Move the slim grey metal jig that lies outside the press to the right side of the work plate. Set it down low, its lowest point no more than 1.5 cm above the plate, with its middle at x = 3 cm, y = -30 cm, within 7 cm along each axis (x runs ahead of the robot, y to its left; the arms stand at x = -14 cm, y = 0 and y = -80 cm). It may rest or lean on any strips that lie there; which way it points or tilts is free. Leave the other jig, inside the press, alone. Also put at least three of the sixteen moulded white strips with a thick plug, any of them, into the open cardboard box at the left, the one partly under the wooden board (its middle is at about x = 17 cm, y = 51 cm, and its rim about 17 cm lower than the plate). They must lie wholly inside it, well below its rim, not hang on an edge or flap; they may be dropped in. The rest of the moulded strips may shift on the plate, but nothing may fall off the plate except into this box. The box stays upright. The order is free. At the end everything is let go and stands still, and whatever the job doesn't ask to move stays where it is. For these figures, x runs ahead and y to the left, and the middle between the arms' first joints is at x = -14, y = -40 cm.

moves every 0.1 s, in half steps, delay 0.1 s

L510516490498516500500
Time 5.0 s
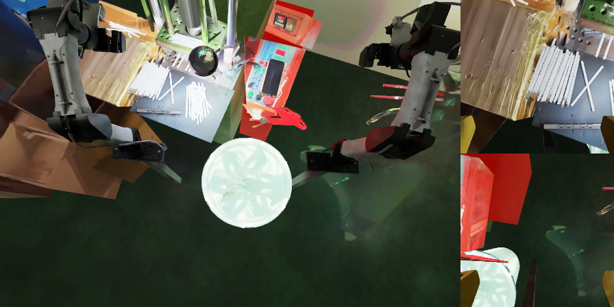C576 R624678374503591542600499496094 L402676386501588547600502495094

L518532479496530501500
L528540473496544501492
L532534470500552500492
L534532470502556498491
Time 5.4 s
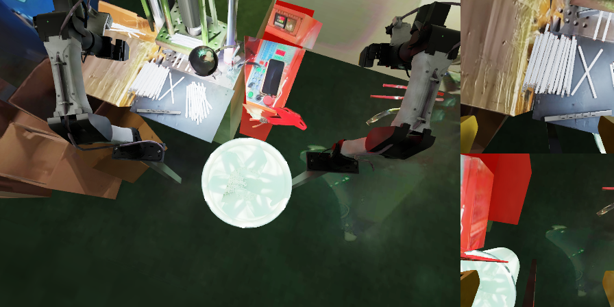C576 R624678374503591542600499496094 L404683383506591541598502482088

L536534470502556498495
L538534473502558498494
L538534473502558498500
L538534473502558500493
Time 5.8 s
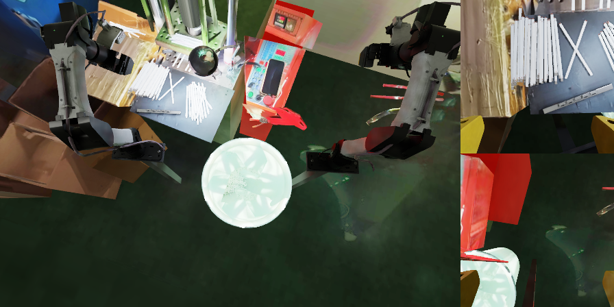C576 R624678374503591542600499496094 L407691377516593534590501457079

L538534471504558501495
L538534471504558501494
L542534471504560499500
L542536473504560499493
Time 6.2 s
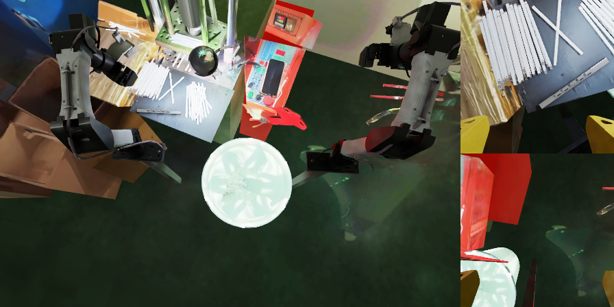C576 R624678374503591542600499496094 L411698372522594526576500435071

L540536473504558499495
L540536471504558501494
L538536471504558501500
L538538471506558501493
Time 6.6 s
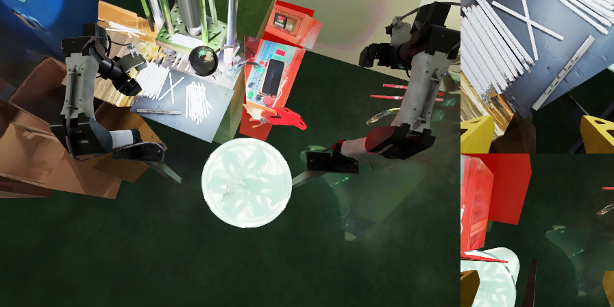C576 R624678374503591542600499496094 L416706367526595516555499417063

L536542470506556499495
L536546470504556501494
L534552470504556501500
L532558471504552501494
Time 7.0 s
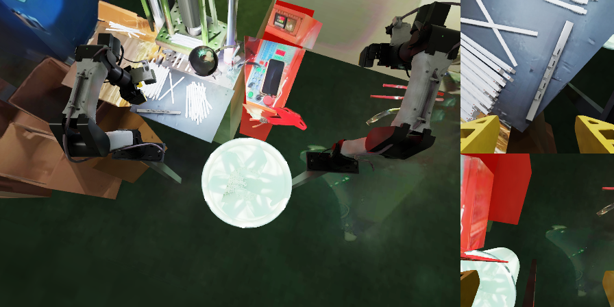C576 R624678374503591542600499496094 L421716361528596506526499404054

L528562471504550503500
L520540479504534501500
L513536484504526501500
L512538490504522501500
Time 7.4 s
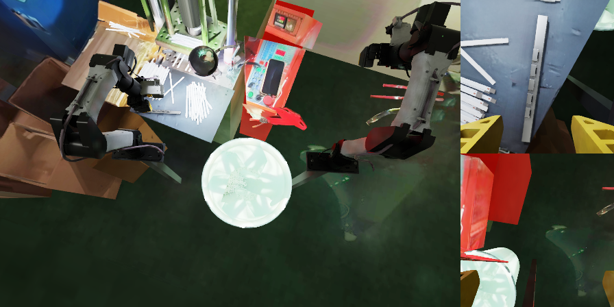C576 R624678374503591542600499496094 L424725358527596501507499400050

L513540486502522500500
L510528490502516500500
L507524493502510498500
L507522495500508498500
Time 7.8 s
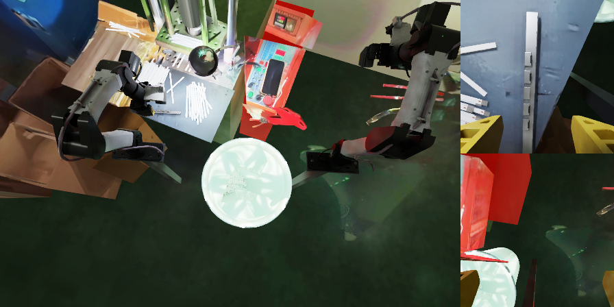C576 R624678374503591542600499496094 L425731357526597500499500400050

L507522495500508498500
L507520495500506498500
L507520495500506498500
L507518495498506498500
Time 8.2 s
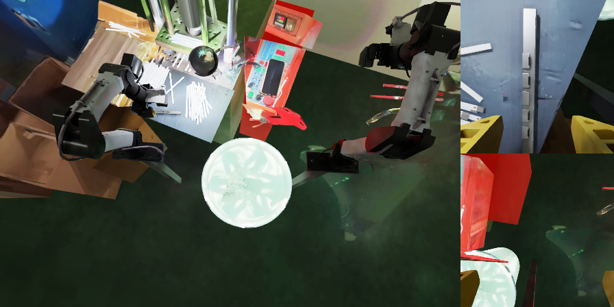C576 R624678374503591542600499496094 L425734356526597500498501400050

L507518495498506498500
L507516495
L505508495
L505504497
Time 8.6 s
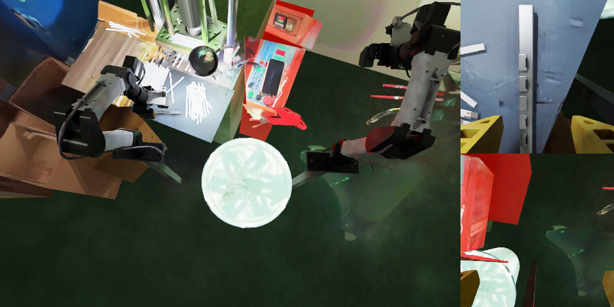C576 R624678374503591542600499496094 L425736356526597499497500400050

L506502499
L506502499
L506502499
L506500499
L507500497
L505500497
L505500497
L504500499
L504500499
L504500499
L504500499
L504500499
L504500499
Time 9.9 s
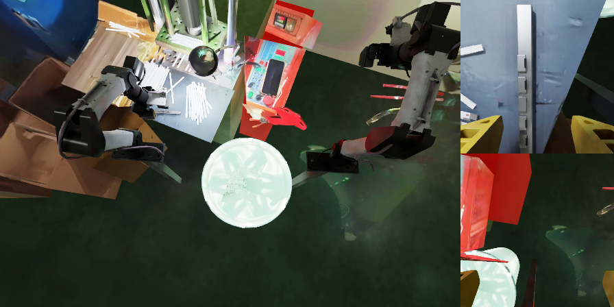C576 R624678374503591542600499496094 L425737356526597499495500400050

L504500499
L504500499
L504500499
hold
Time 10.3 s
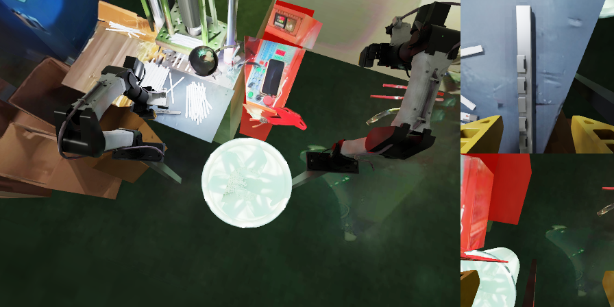C576 R624678374503591542600499496094 L425737356526596499495500400050

hold
hold
L500516508500500500494
L499532516500500500494
L497546514498500502495
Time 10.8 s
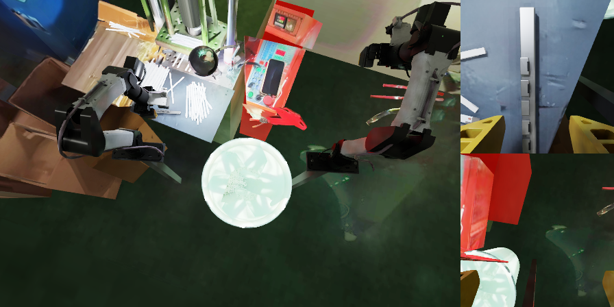C576 R624678374503591542600499496094 L426738357527596500495501400046

L496548509
L495540503
L494534499
L496520499
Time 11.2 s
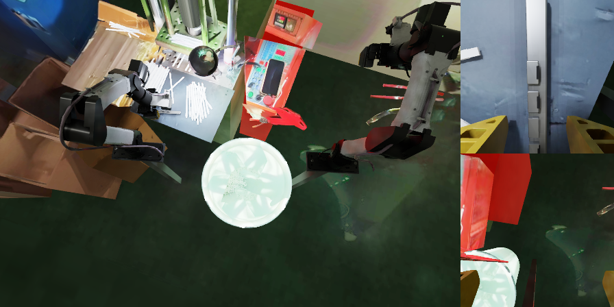C576 R624678374503591542600499496094 L426747359527596499494501400042

L496508499
L496500501500500500460
L496500501500500500460
L498500502500500500483
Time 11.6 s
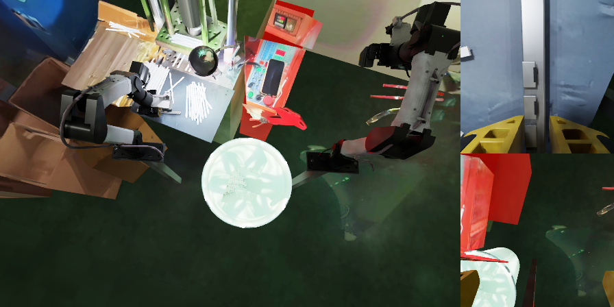C576 R624678374503591542600499496094 L426748359527596498493500400014

L496500501500498500486
L496500501500498500486
L496500501500498500486
L496478501
L496456501
L498432508
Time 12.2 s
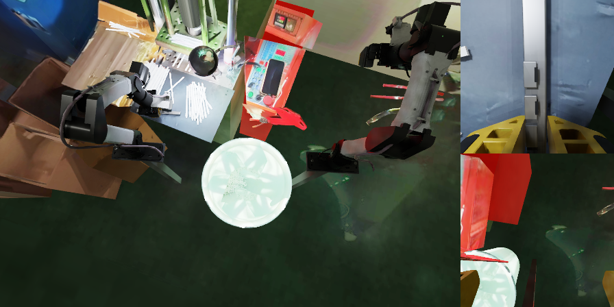C576 R624678374503591542600499496094 L426748357526596495493497400014

L502412531515498499490
L503430537517498497490
L502456531515498499490
L500474520508498500490
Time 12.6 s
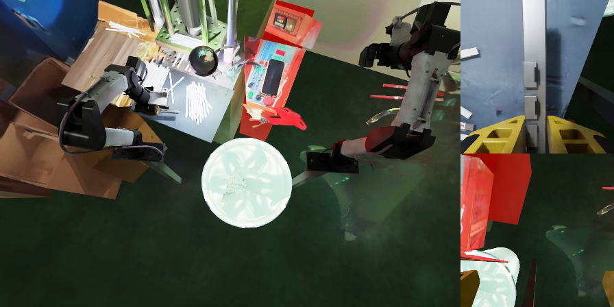C576 R624678374503591542600499496094 L426739357527596496493497400014

L501476518508498500490
L500476520508498500490
L500476522508498500490
L500476522508498500490
L500478520508498500490
L500478520508498500490
L500478520508498500490
L500478520508498500490
L500478520508498500490
L500478520508498500490
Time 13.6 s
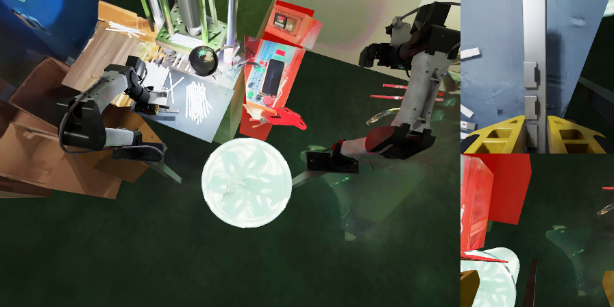C576 R624678374503591542600499496094 L426739357527596496493497400014

L499482516508498500490
L498488510
L497494506
L497496504
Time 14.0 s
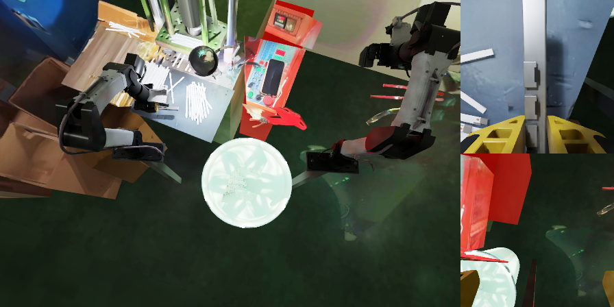C576 R624678374503591542600499496094 L426737359527596498494500400014

L497496504
L499496504
L499496504
L499496504
L499496504
L499496504
L499496504
L498496502
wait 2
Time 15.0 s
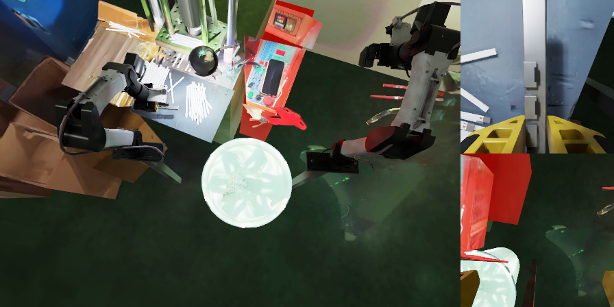C576 R624678374503591542600499496094 L426736359527596499494501400014

hold
hold
L529500499500484500490
L557500499500466500490
L580500495498452500490
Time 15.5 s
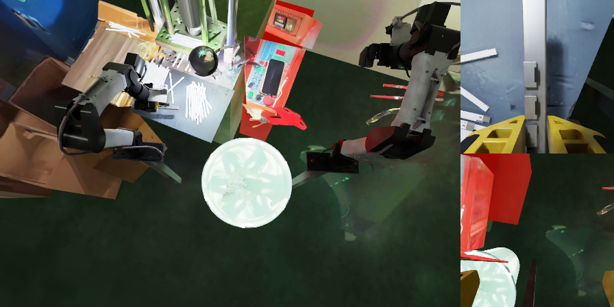C576 R624678374503591542600499496094 L429736360527596502497503400014

L581506489492438498490
L578510486490430500490
L574512488489426502490
L573514490489426502490
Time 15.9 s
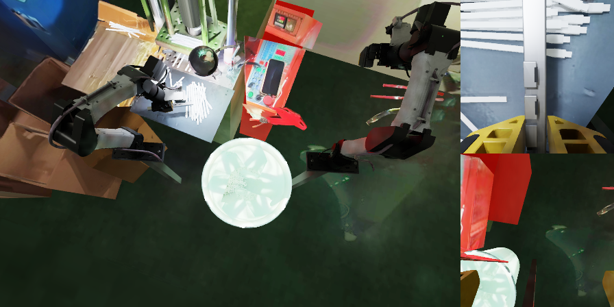C576 R624678374503591542600499496094 L443735359528596509516504401014

L573514494491426502490
L577508502495426503490
L578502507498424502490
L580502509500424502490
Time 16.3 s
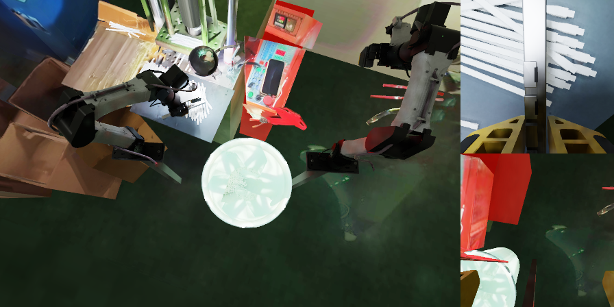C576 R624678374503591542600499496094 L457736356523596512544501410014

L580504507502426502490
L580504509504428503490
L580504509504428501490
L579506511506428501490
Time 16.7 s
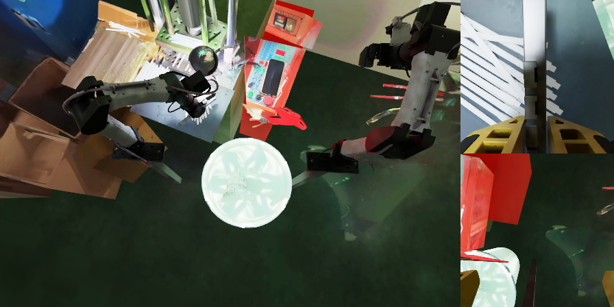C576 R624678374503591542600499496094 L472736355518597517569500428014

L574510508506432501490
L548512507506448503490
L531526508506458503490
L523534508507466503490
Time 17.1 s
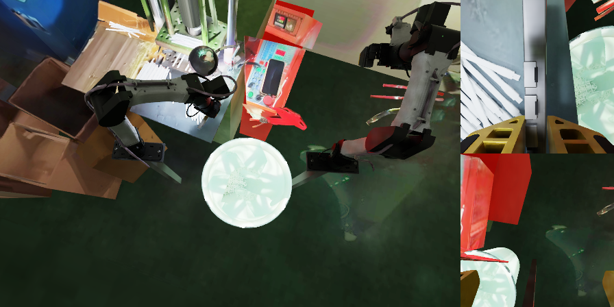C576 R624678374503591542600499496094 L484736355512597521586500449014

L524542505507472503490
L522536504507478503490
L515530507508484502490
L511526508508490502490
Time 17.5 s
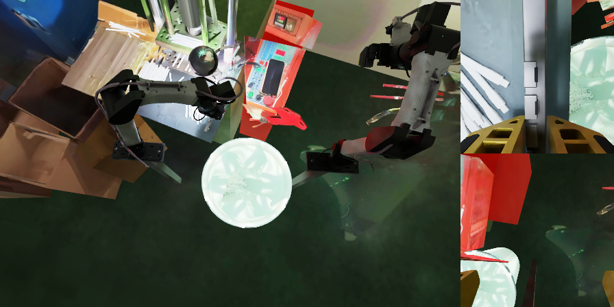C576 R624678374503591542600499496094 L487742355509597522592501461014

L505526507508494502490
L499530504507496505490
L496534501507498505490
L492538500505498507490
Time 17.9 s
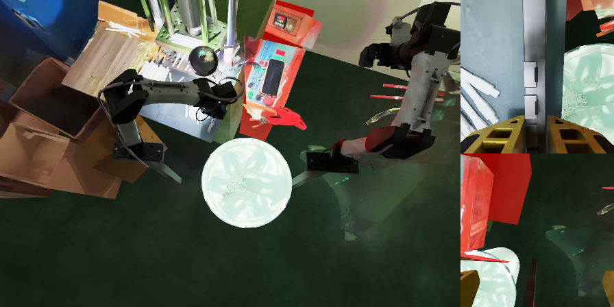C576 R624678374503591542600499496094 L490743356511597523593498463014

L488538498504498509490
L480536496504498511490
L480534496504498511490
L482530497504498509490
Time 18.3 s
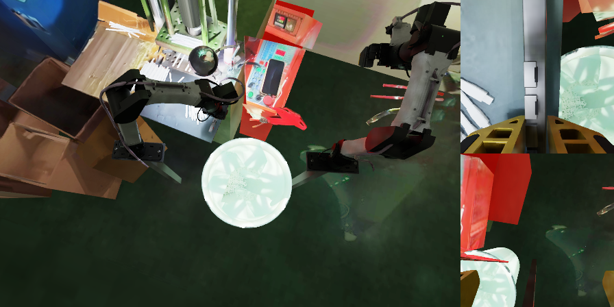C576 R624678374503591542600499496094 L491744357511597523593498463014

L482530497504498511490
L480530496504498511490
L480528496504498511490
L480526496504498509490
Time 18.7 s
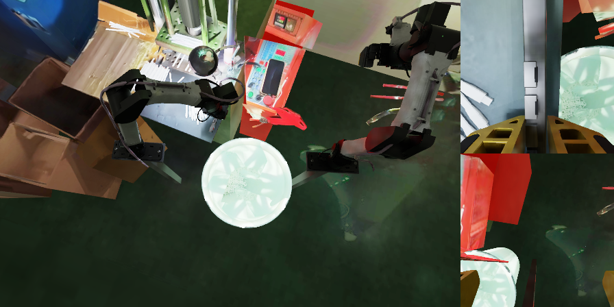C576 R624678374503591542600499496094 L491744357511597523593498463014

L480528496504498511490
L480526496504498511490
L480526496504498509490
L482526497504498509490
L480526496504498511490
L480526496504498509490
L482526497504498509490
L480526496504498509490
L482526497504498509490
L482526497504500509490
L482526497504500509490
L482526497504500509490
L480526496504498511490
L480526496504498511490
L484522497504500509490
L484520497504500509490
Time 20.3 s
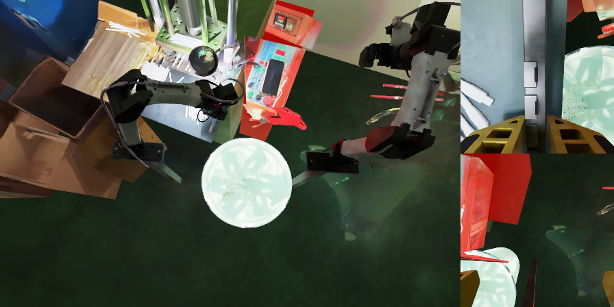C576 R624678374503591542600499496094 L490745357510597524593499463014

L485520495502500509490
L487518495503500507490
L486518497503500507490
L483522495503500507490
L481526494503500507490
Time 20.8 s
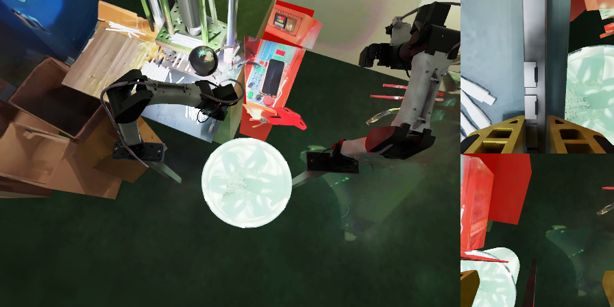C576 R624678374503591542600499496094 L490746357510597524593500463014

L479528494503500507490
L481526494503500507490
L484520497503500505490
L485518495503500507490
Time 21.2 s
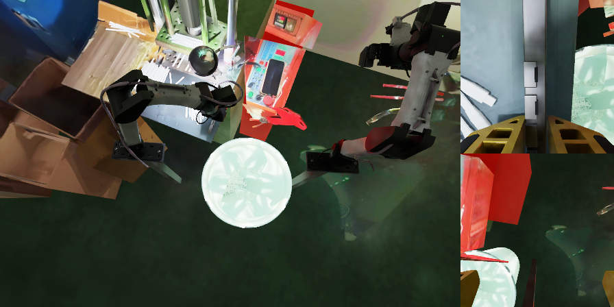C576 R624678374503591542600499496094 L489748356510596524593500463014

L483516495503500507517
L483516493501500506517
L483516495501500506514
L485516495501500506500
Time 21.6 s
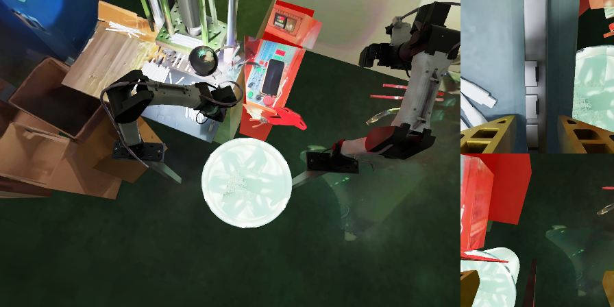C576 R624678374503591542600499496094 L489748356510596525593500463030

L485516495501500506500
L485516493501500506500
L485490495507500505500
L485462495512500502500
L477440504516492501508
L474426517519484496508
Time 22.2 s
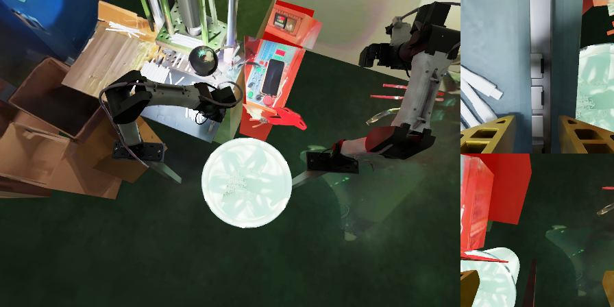C576 R623678374503591542600499496094 L486744356508596527593502463034

L460450539515468497521
L447472555513456498518
L433492565508448502525
L427498563506446501517
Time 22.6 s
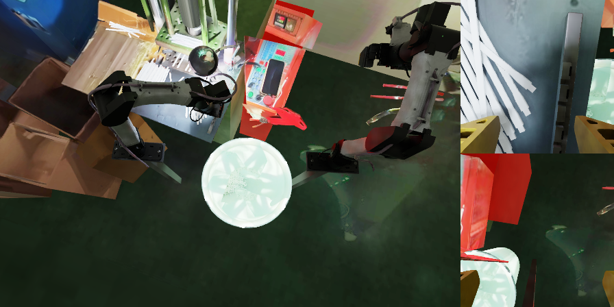C576 R623678374503591542600499496094 L480738362505595532598502480064

L443500542506460501508
L447506533506464503517
L446512526503468507517
L442514528501468506508
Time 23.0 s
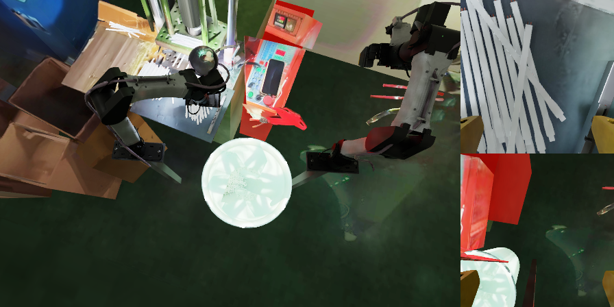C576 R623678374503591542600499496094 L475737369501594534600501497084

L447514522501474506500
L457522512501480506505
L466528506500486508505
L471530503501490506500
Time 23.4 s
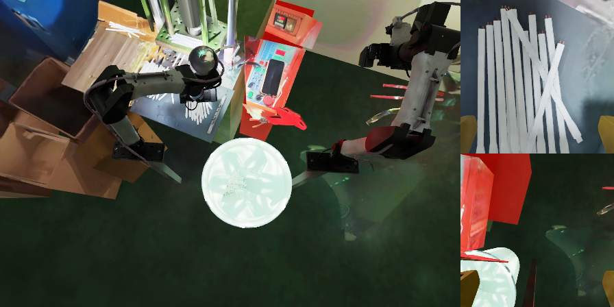C576 R623678374503591542600499496094 L470739372496594533600501509092

L475532505501490506500
L471534503500490508500
L473536503500492510500
L473538501500492510500
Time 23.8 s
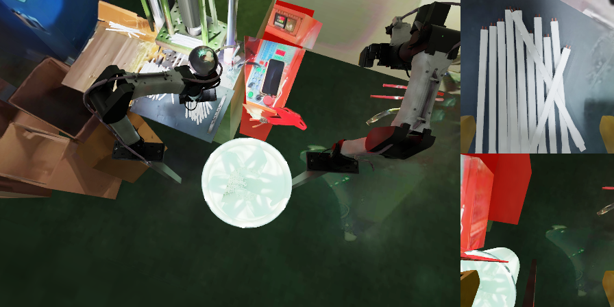C576 R623678374503591542600499496094 L470740373497594534599499512092

L473534501500492510500
L474528499498494510500
L476524499498494510500
L478524498498496510500
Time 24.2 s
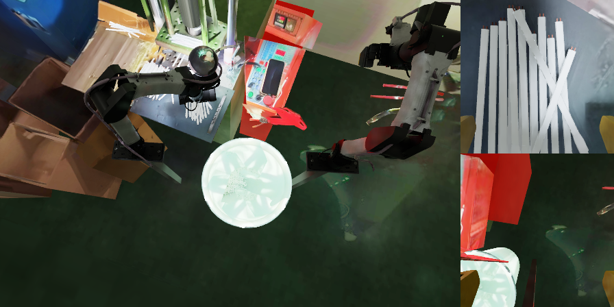C576 R623678374503591542600499496094 L469741374496594534599499513092

L478524498498496510500
L478524498498496510500
L478524498498496510500
L478524498498496510500
L478524498500496510500
L482520497500496508500
L488510498
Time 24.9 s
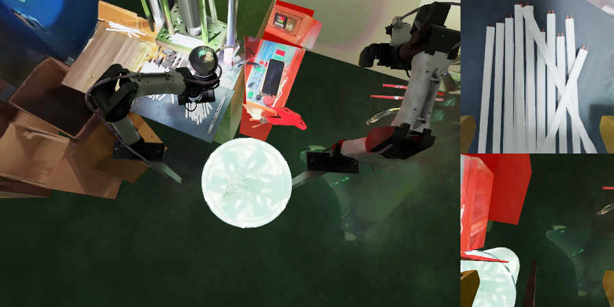C576 R623678374503591542600499496094 L467744373493594533599503514092

L494506501
L494506499
L494506499
L494506499
L496506499
L496506499
L496504499
L496504499
L496504499
L496504499
L496504499
L496506499
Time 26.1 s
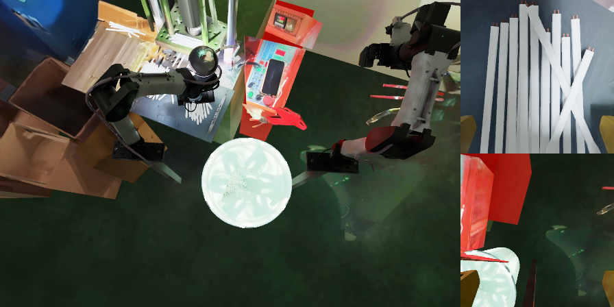C576 R623678374503591542600499496094 L467744374492594534599503515092

L496506499
L498504498
hold
hold
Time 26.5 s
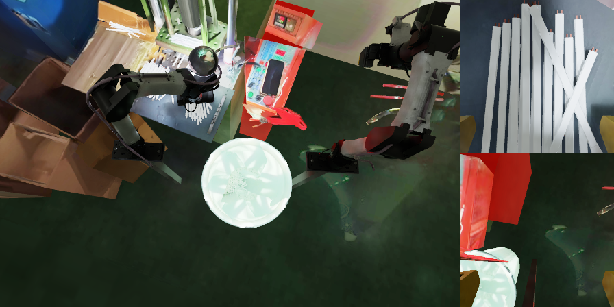C576 R623678374503591542600499496094 L466744374491594534599504515092

L496516497
L493530497
L491540494
L493542497
L496528497
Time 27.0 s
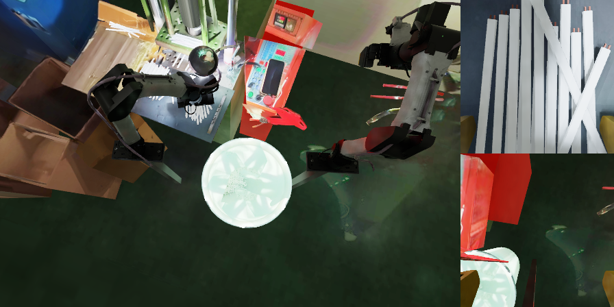C576 R623678374503591542600499496094 L466748374492593535599502515092

L491522494495502503500
L492524490493502505495
L492524488491502504495
L492524486491502502492
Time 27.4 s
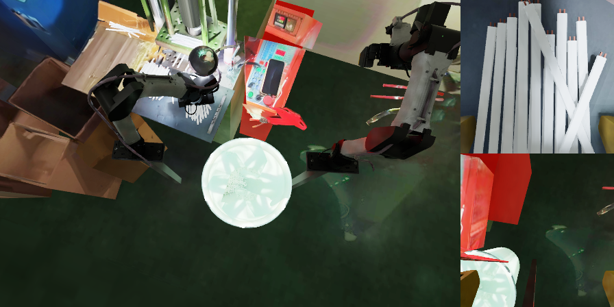C576 R623678374503591542600499496094 L466748375492592538599502516088

L494522487489502502492
L495524485489502502492
L495524483489502502492
L495524483487502502492
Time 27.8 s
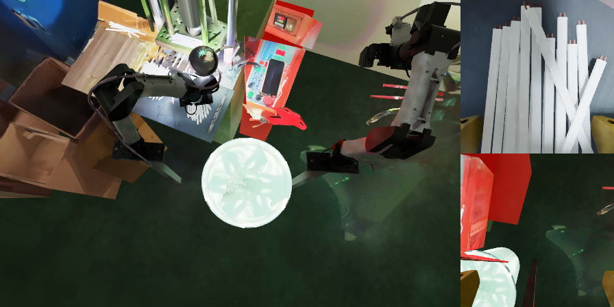C576 R623678374503591542600499496094 L466748376492592539599502516076

L493524482487502502492
L495524483487502502492
L493522482487502502492
L494522480487502502492
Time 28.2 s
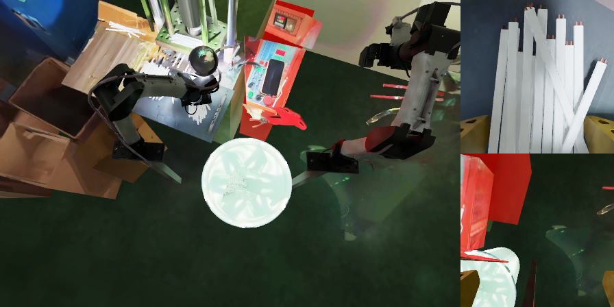C576 R623678374503591542600499496094 L466748376492592539599502516067

L494524480487502502492
L494524480487502502492
L494522480487502502495
L494522480487502502495
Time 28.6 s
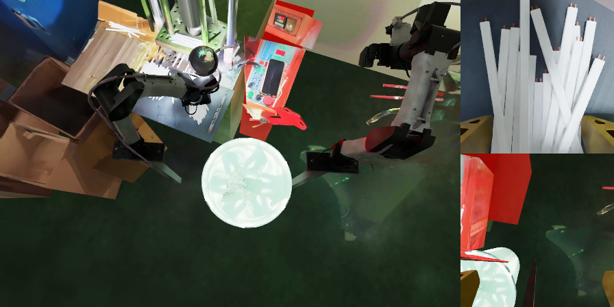C576 R623678374503591542600499496094 L466748376492592539599502516063

L494500480487502502506
L492476478487502502500
L492454466488502500500
L499434461493504495500
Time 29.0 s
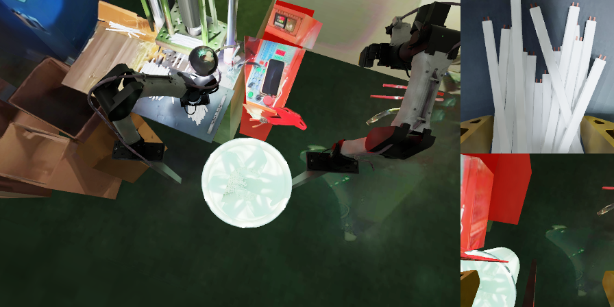C576 R623678374503591542600499496094 L462748373486593534598509516063

L511416465499502485500
L519406467503502482500
L524428480505502483500
L528452493505502483500
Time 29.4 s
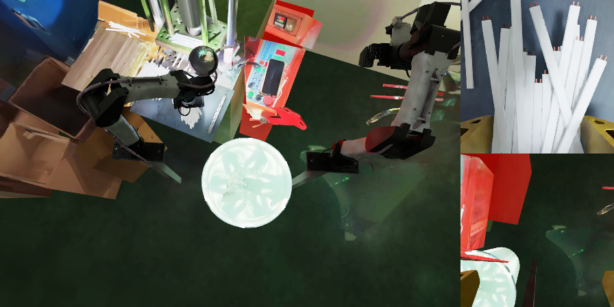C576 R623678374503591542600499496094 L460738366487593533598509515063

L525470499503500486500
L522474500502502488500
L522472500502502488500
L522472500502502490500
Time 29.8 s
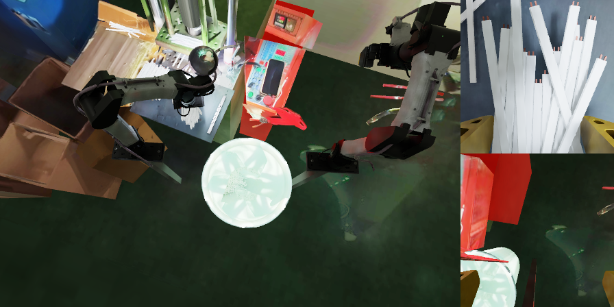C576 R623678374503591542600499496094 L460738366487593533598508516063

L522474500502502490500
L522472500502502488500
L522474500502502490500
L522474500502502490500
L522474500502504490500
L522474500502504490500
L522474500502504490500
L522474500502504490500
L522474500502504490500
L522474500502504490500
L518476501502502490500
L510484500502502492500
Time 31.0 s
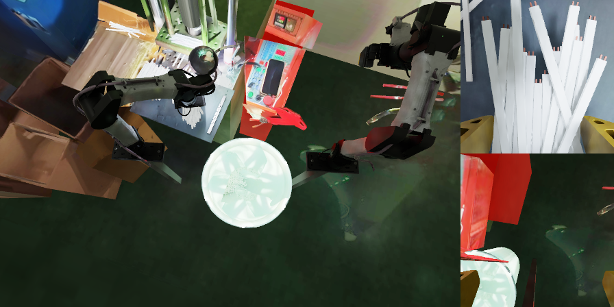C576 R623678374503591542600499496094 L462736366490593534599505516063

L504492499
L502496498
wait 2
L472494507
L443490511498500500500
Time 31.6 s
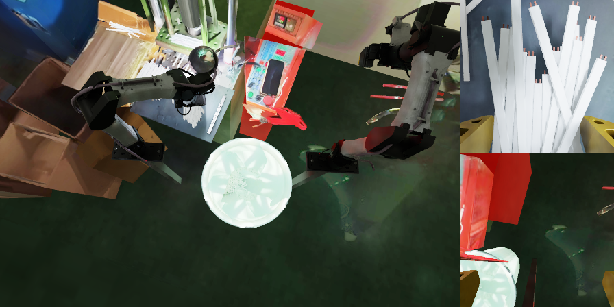C576 R623678374503591542600499496094 L463734366493594535599502515063

L422494514
L408504513497500506500
L404510510495502507500
L404510510495502507500
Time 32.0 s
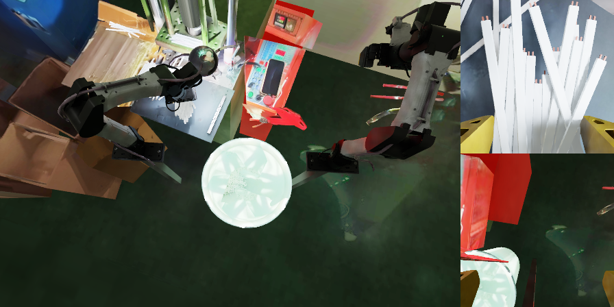C576 R623678374503591542600499496094 L450731370493593536598500519062

L406508513495502507500
L406510511493504507500
L408512511493504507500
L409516509493504505500
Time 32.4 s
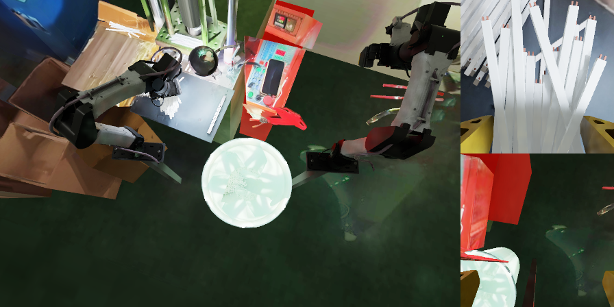C576 R623678374503591542600499496094 L435729374492593536597500523062

L411516509491502504500
L415516510493502505500
L418516513493502503500
L418518513493502503500
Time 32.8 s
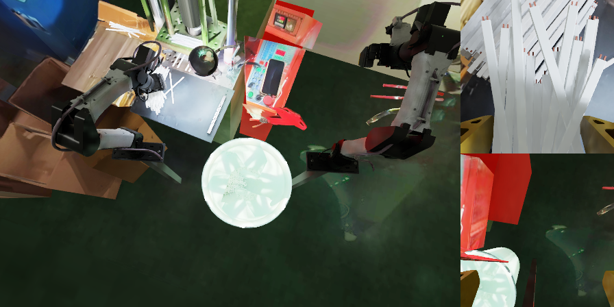C576 R623678374503591542600499496094 L420728378489593535596501529062

L418520513493500503500
L420520513492500500500
L422522516492498500500
L423522520492496500500
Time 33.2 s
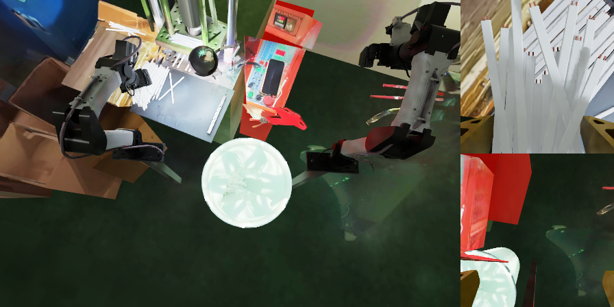C576 R623678374503591542600499496094 L407728381486593534594501534062

L424516526494496499500
L423510532498494498500
L424506536500494498500
L422506536498494498500
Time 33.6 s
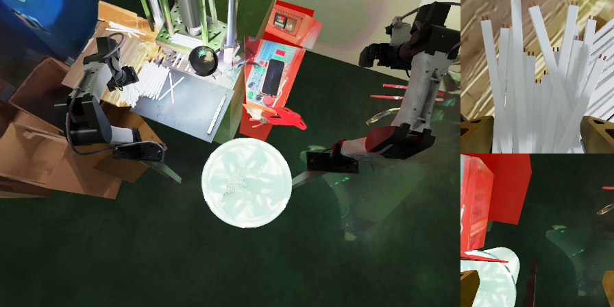C576 R623678374503591542600499496094 L392730385483594530590503543062

L422506536498494498500
L420506536500492498500
L418506533500492498500
L417508529500490498500
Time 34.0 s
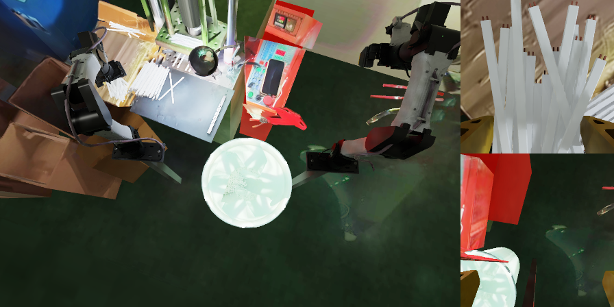C576 R623678374503591542600499496094 L380731390481594528587503549062

L415508529500490498500
L414510524500490498500
L412510522500490498500
L413510520500490498500
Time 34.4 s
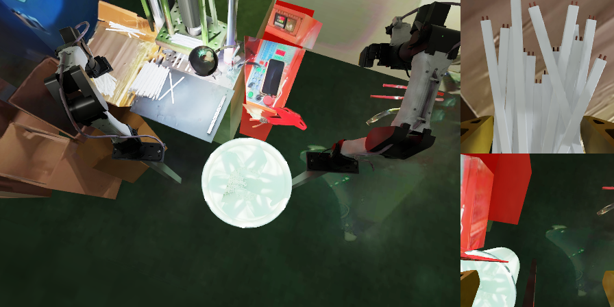C576 R623678374503591542600499496094 L364731394478594526582503557062

L411510518500490498500
L412512514500488498500
L411514509500488498500
L412516503499488496500
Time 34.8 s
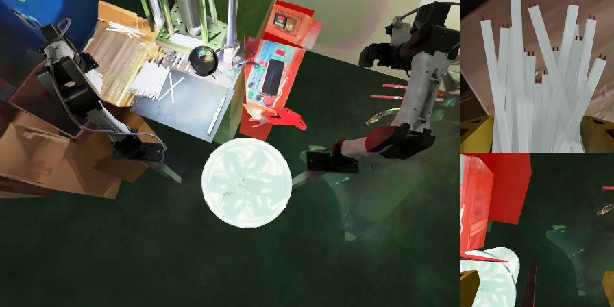C576 R623678374503591542600499496094 L349731396476594525577503564062

L411516499499488496500
L411516497499488496500
L412516493499488496500
L412518489499488496500
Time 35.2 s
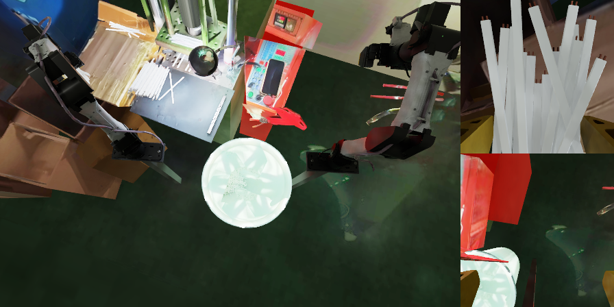C576 R623678374503591542600499496094 L334731396473594523571503570062

L413518487499488496500
L413520485499488496500
L414520483499488496500
L414522480499488496500
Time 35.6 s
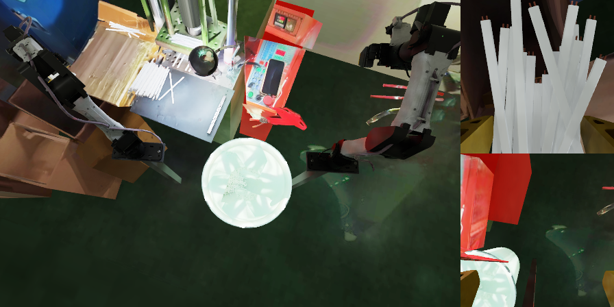C576 R623678374503591542600499496094 L320731395472594520565503576062

L413522477501488496500
L411522477501488496500
L413524477501488496500
L412532479499488496500
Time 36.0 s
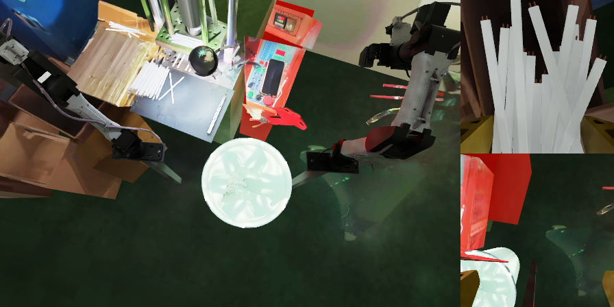C576 R623678374503591542600499496094 L305731391469594518558503582062

L414540480499490494500
L416546480499490494500
L432568483501492494500
L447586490501494496500
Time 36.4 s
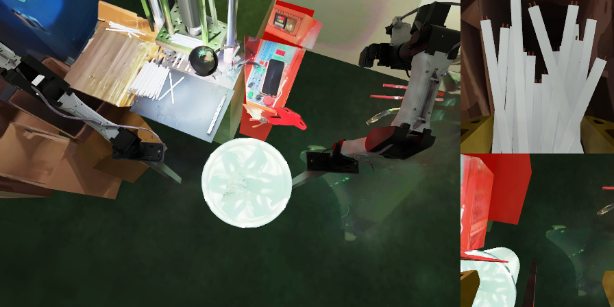C576 R623678374503591542600499496094 L293734389469594516553503585062

L458598494
L472606499
L478606498
L484608497
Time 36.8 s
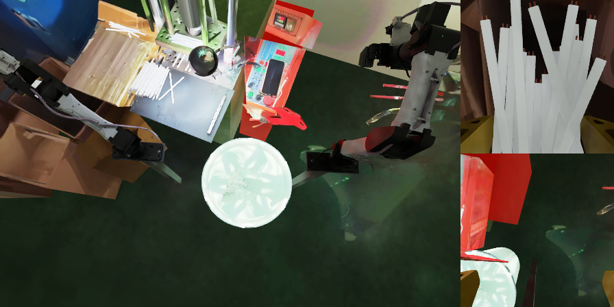C576 R623678374503591542600499496094 L286747390467593516551503586062

L496620491498500491500
L505634487496500489500
L512642482494500487500
L514640480494500487500
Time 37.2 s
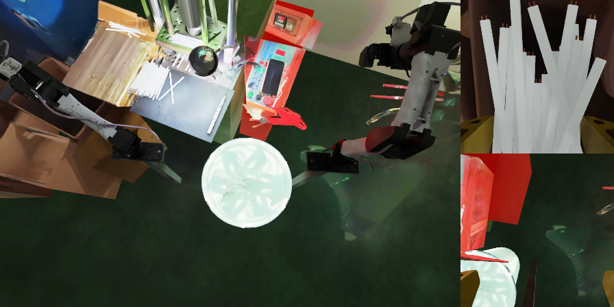C576 R623678374503591542600499496094 L283760392466592517551503586062

L516638479496500487500
L519634477496500489500
L521634476496500489500
L523636476496500487500
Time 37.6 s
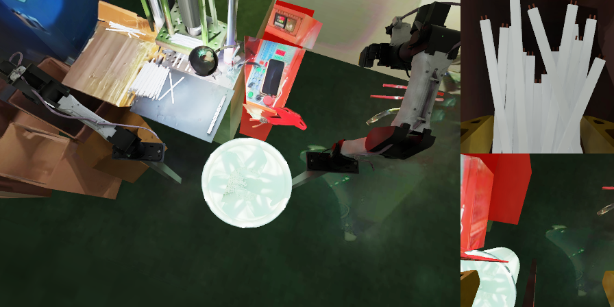C576 R623678374503591542600499496094 L283775392465592517551503586062

L523638474496500487500
L523638474496500489500
L523634476496498489500
L521628476498498489500
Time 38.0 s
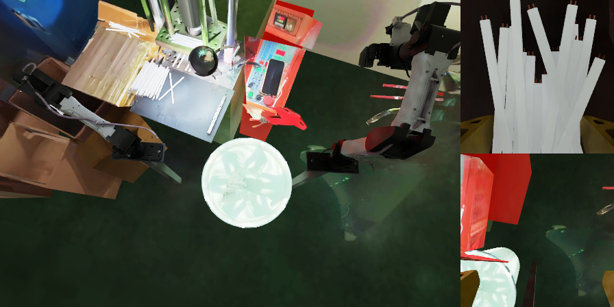C576 R623678374503591542600499496094 L284792391467593516551503586062

L516622479498500491500
L507614483
L503608486
L503608486
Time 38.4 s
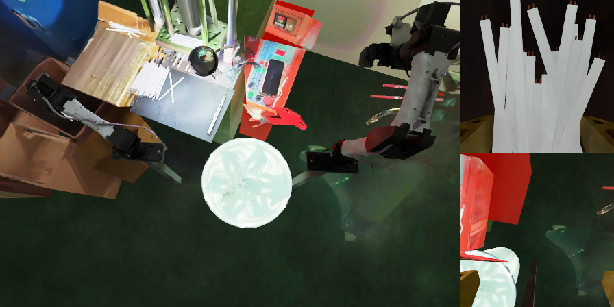C576 R623678374503591542600499496094 L286808390469594515551503586062

L507612485
L510614481
L512614482500498498500
L512614482
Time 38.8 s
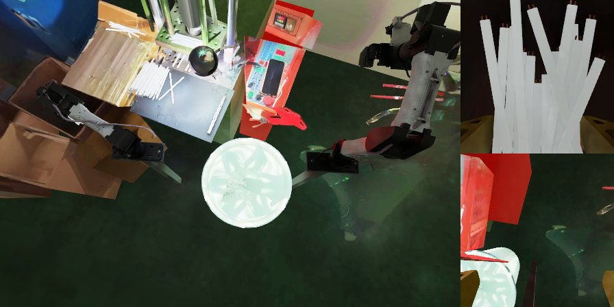C576 R623678374503591542600499496094 L286821390469594515551503586062

L512608482
L512578480
L514550480
L509528483501500496520
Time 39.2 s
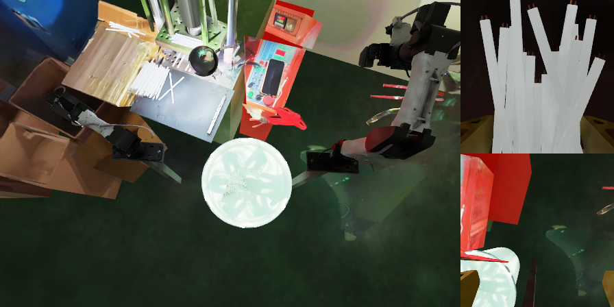C576 R623678374503591542600499496094 L287834389469594515551503586062

L503518486500500498520
L507522485501500496511
L507522483
L512526482
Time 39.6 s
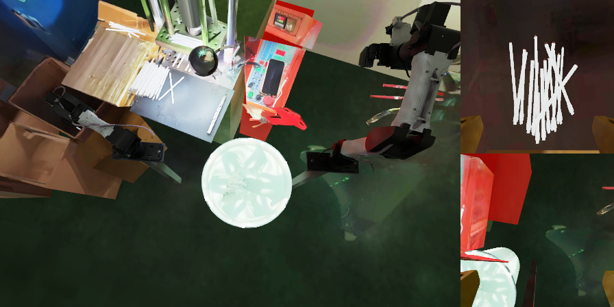C576 R623678374503591542600499496094 L286833390468593516551503586082

L514528480499498494500
L514484480499498494500
L512440480499498494500
L505394485
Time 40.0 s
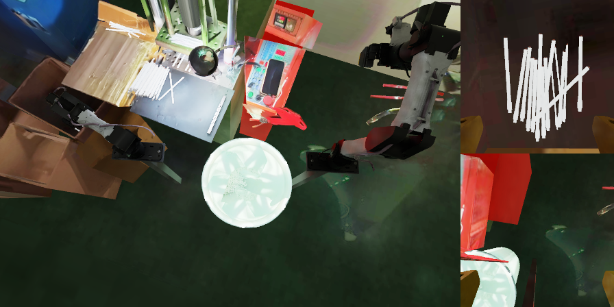C576 R623678374503591542600499496094 L290833387472595513551503586082

L477354502
L468340508507500505500
L479352502
L496370491
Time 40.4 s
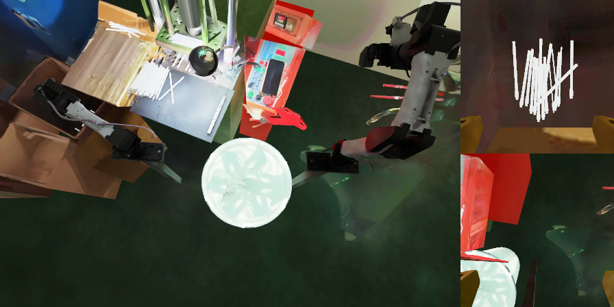C576 R623678374503591542600499496094 L286807390469594515551503586082

L505382485
L505382485
L500376488501498496500
L498414489
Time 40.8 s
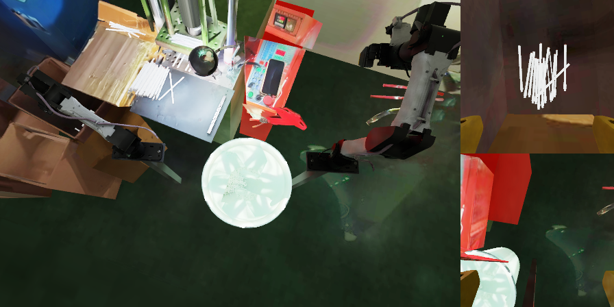C576 R623678374503591542600499496094 L286789390471595514551503586082

L496456491
L500492488
L505506485
L503506484
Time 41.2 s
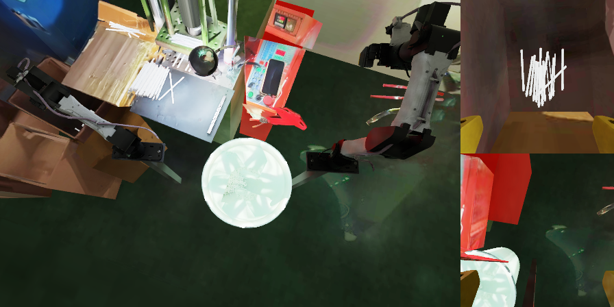C576 R623678374503591542600499496094 L285780390470594514551503586082

L505506487
L505506487
L503506486
L503506486
L503506486
L503506486
L503506486
L505506487
L504506489
L506506491
L506506491
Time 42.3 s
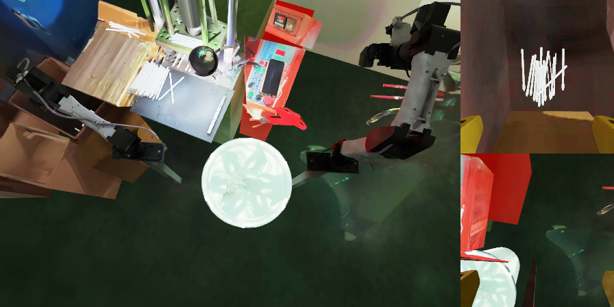C576 R623678374503591542600499496094 L285780390470594514551503586082

L506506491
L504506491
L504506491
L506506491
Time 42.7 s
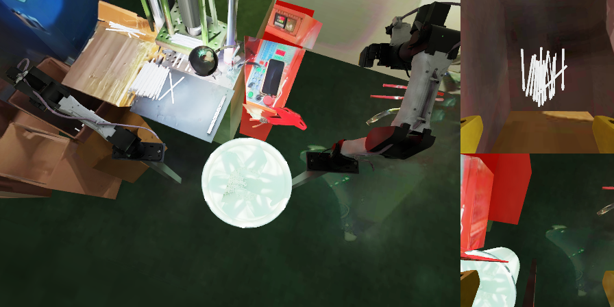C576 R623678374503591542600499496094 L285780390470594515551503586082

L506506491
L506506491
L505506493
L505506493
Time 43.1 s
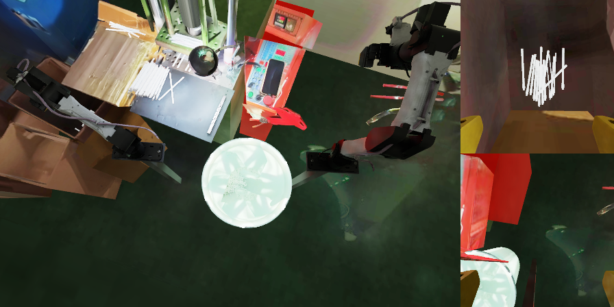C576 R623678374503591542600499496094 L285781390470594515551503586082

L503504493
L505504493
L505504493
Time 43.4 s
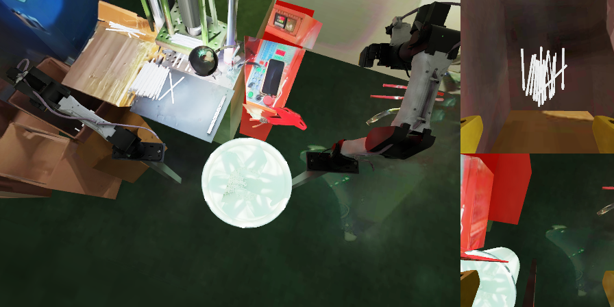C576 R623678374503591542600499496094 L285781390470594515551503586082

L503504493
L503504493
L503504493
L503504493
L503504493
L503504493
L503504493
L503504493
done
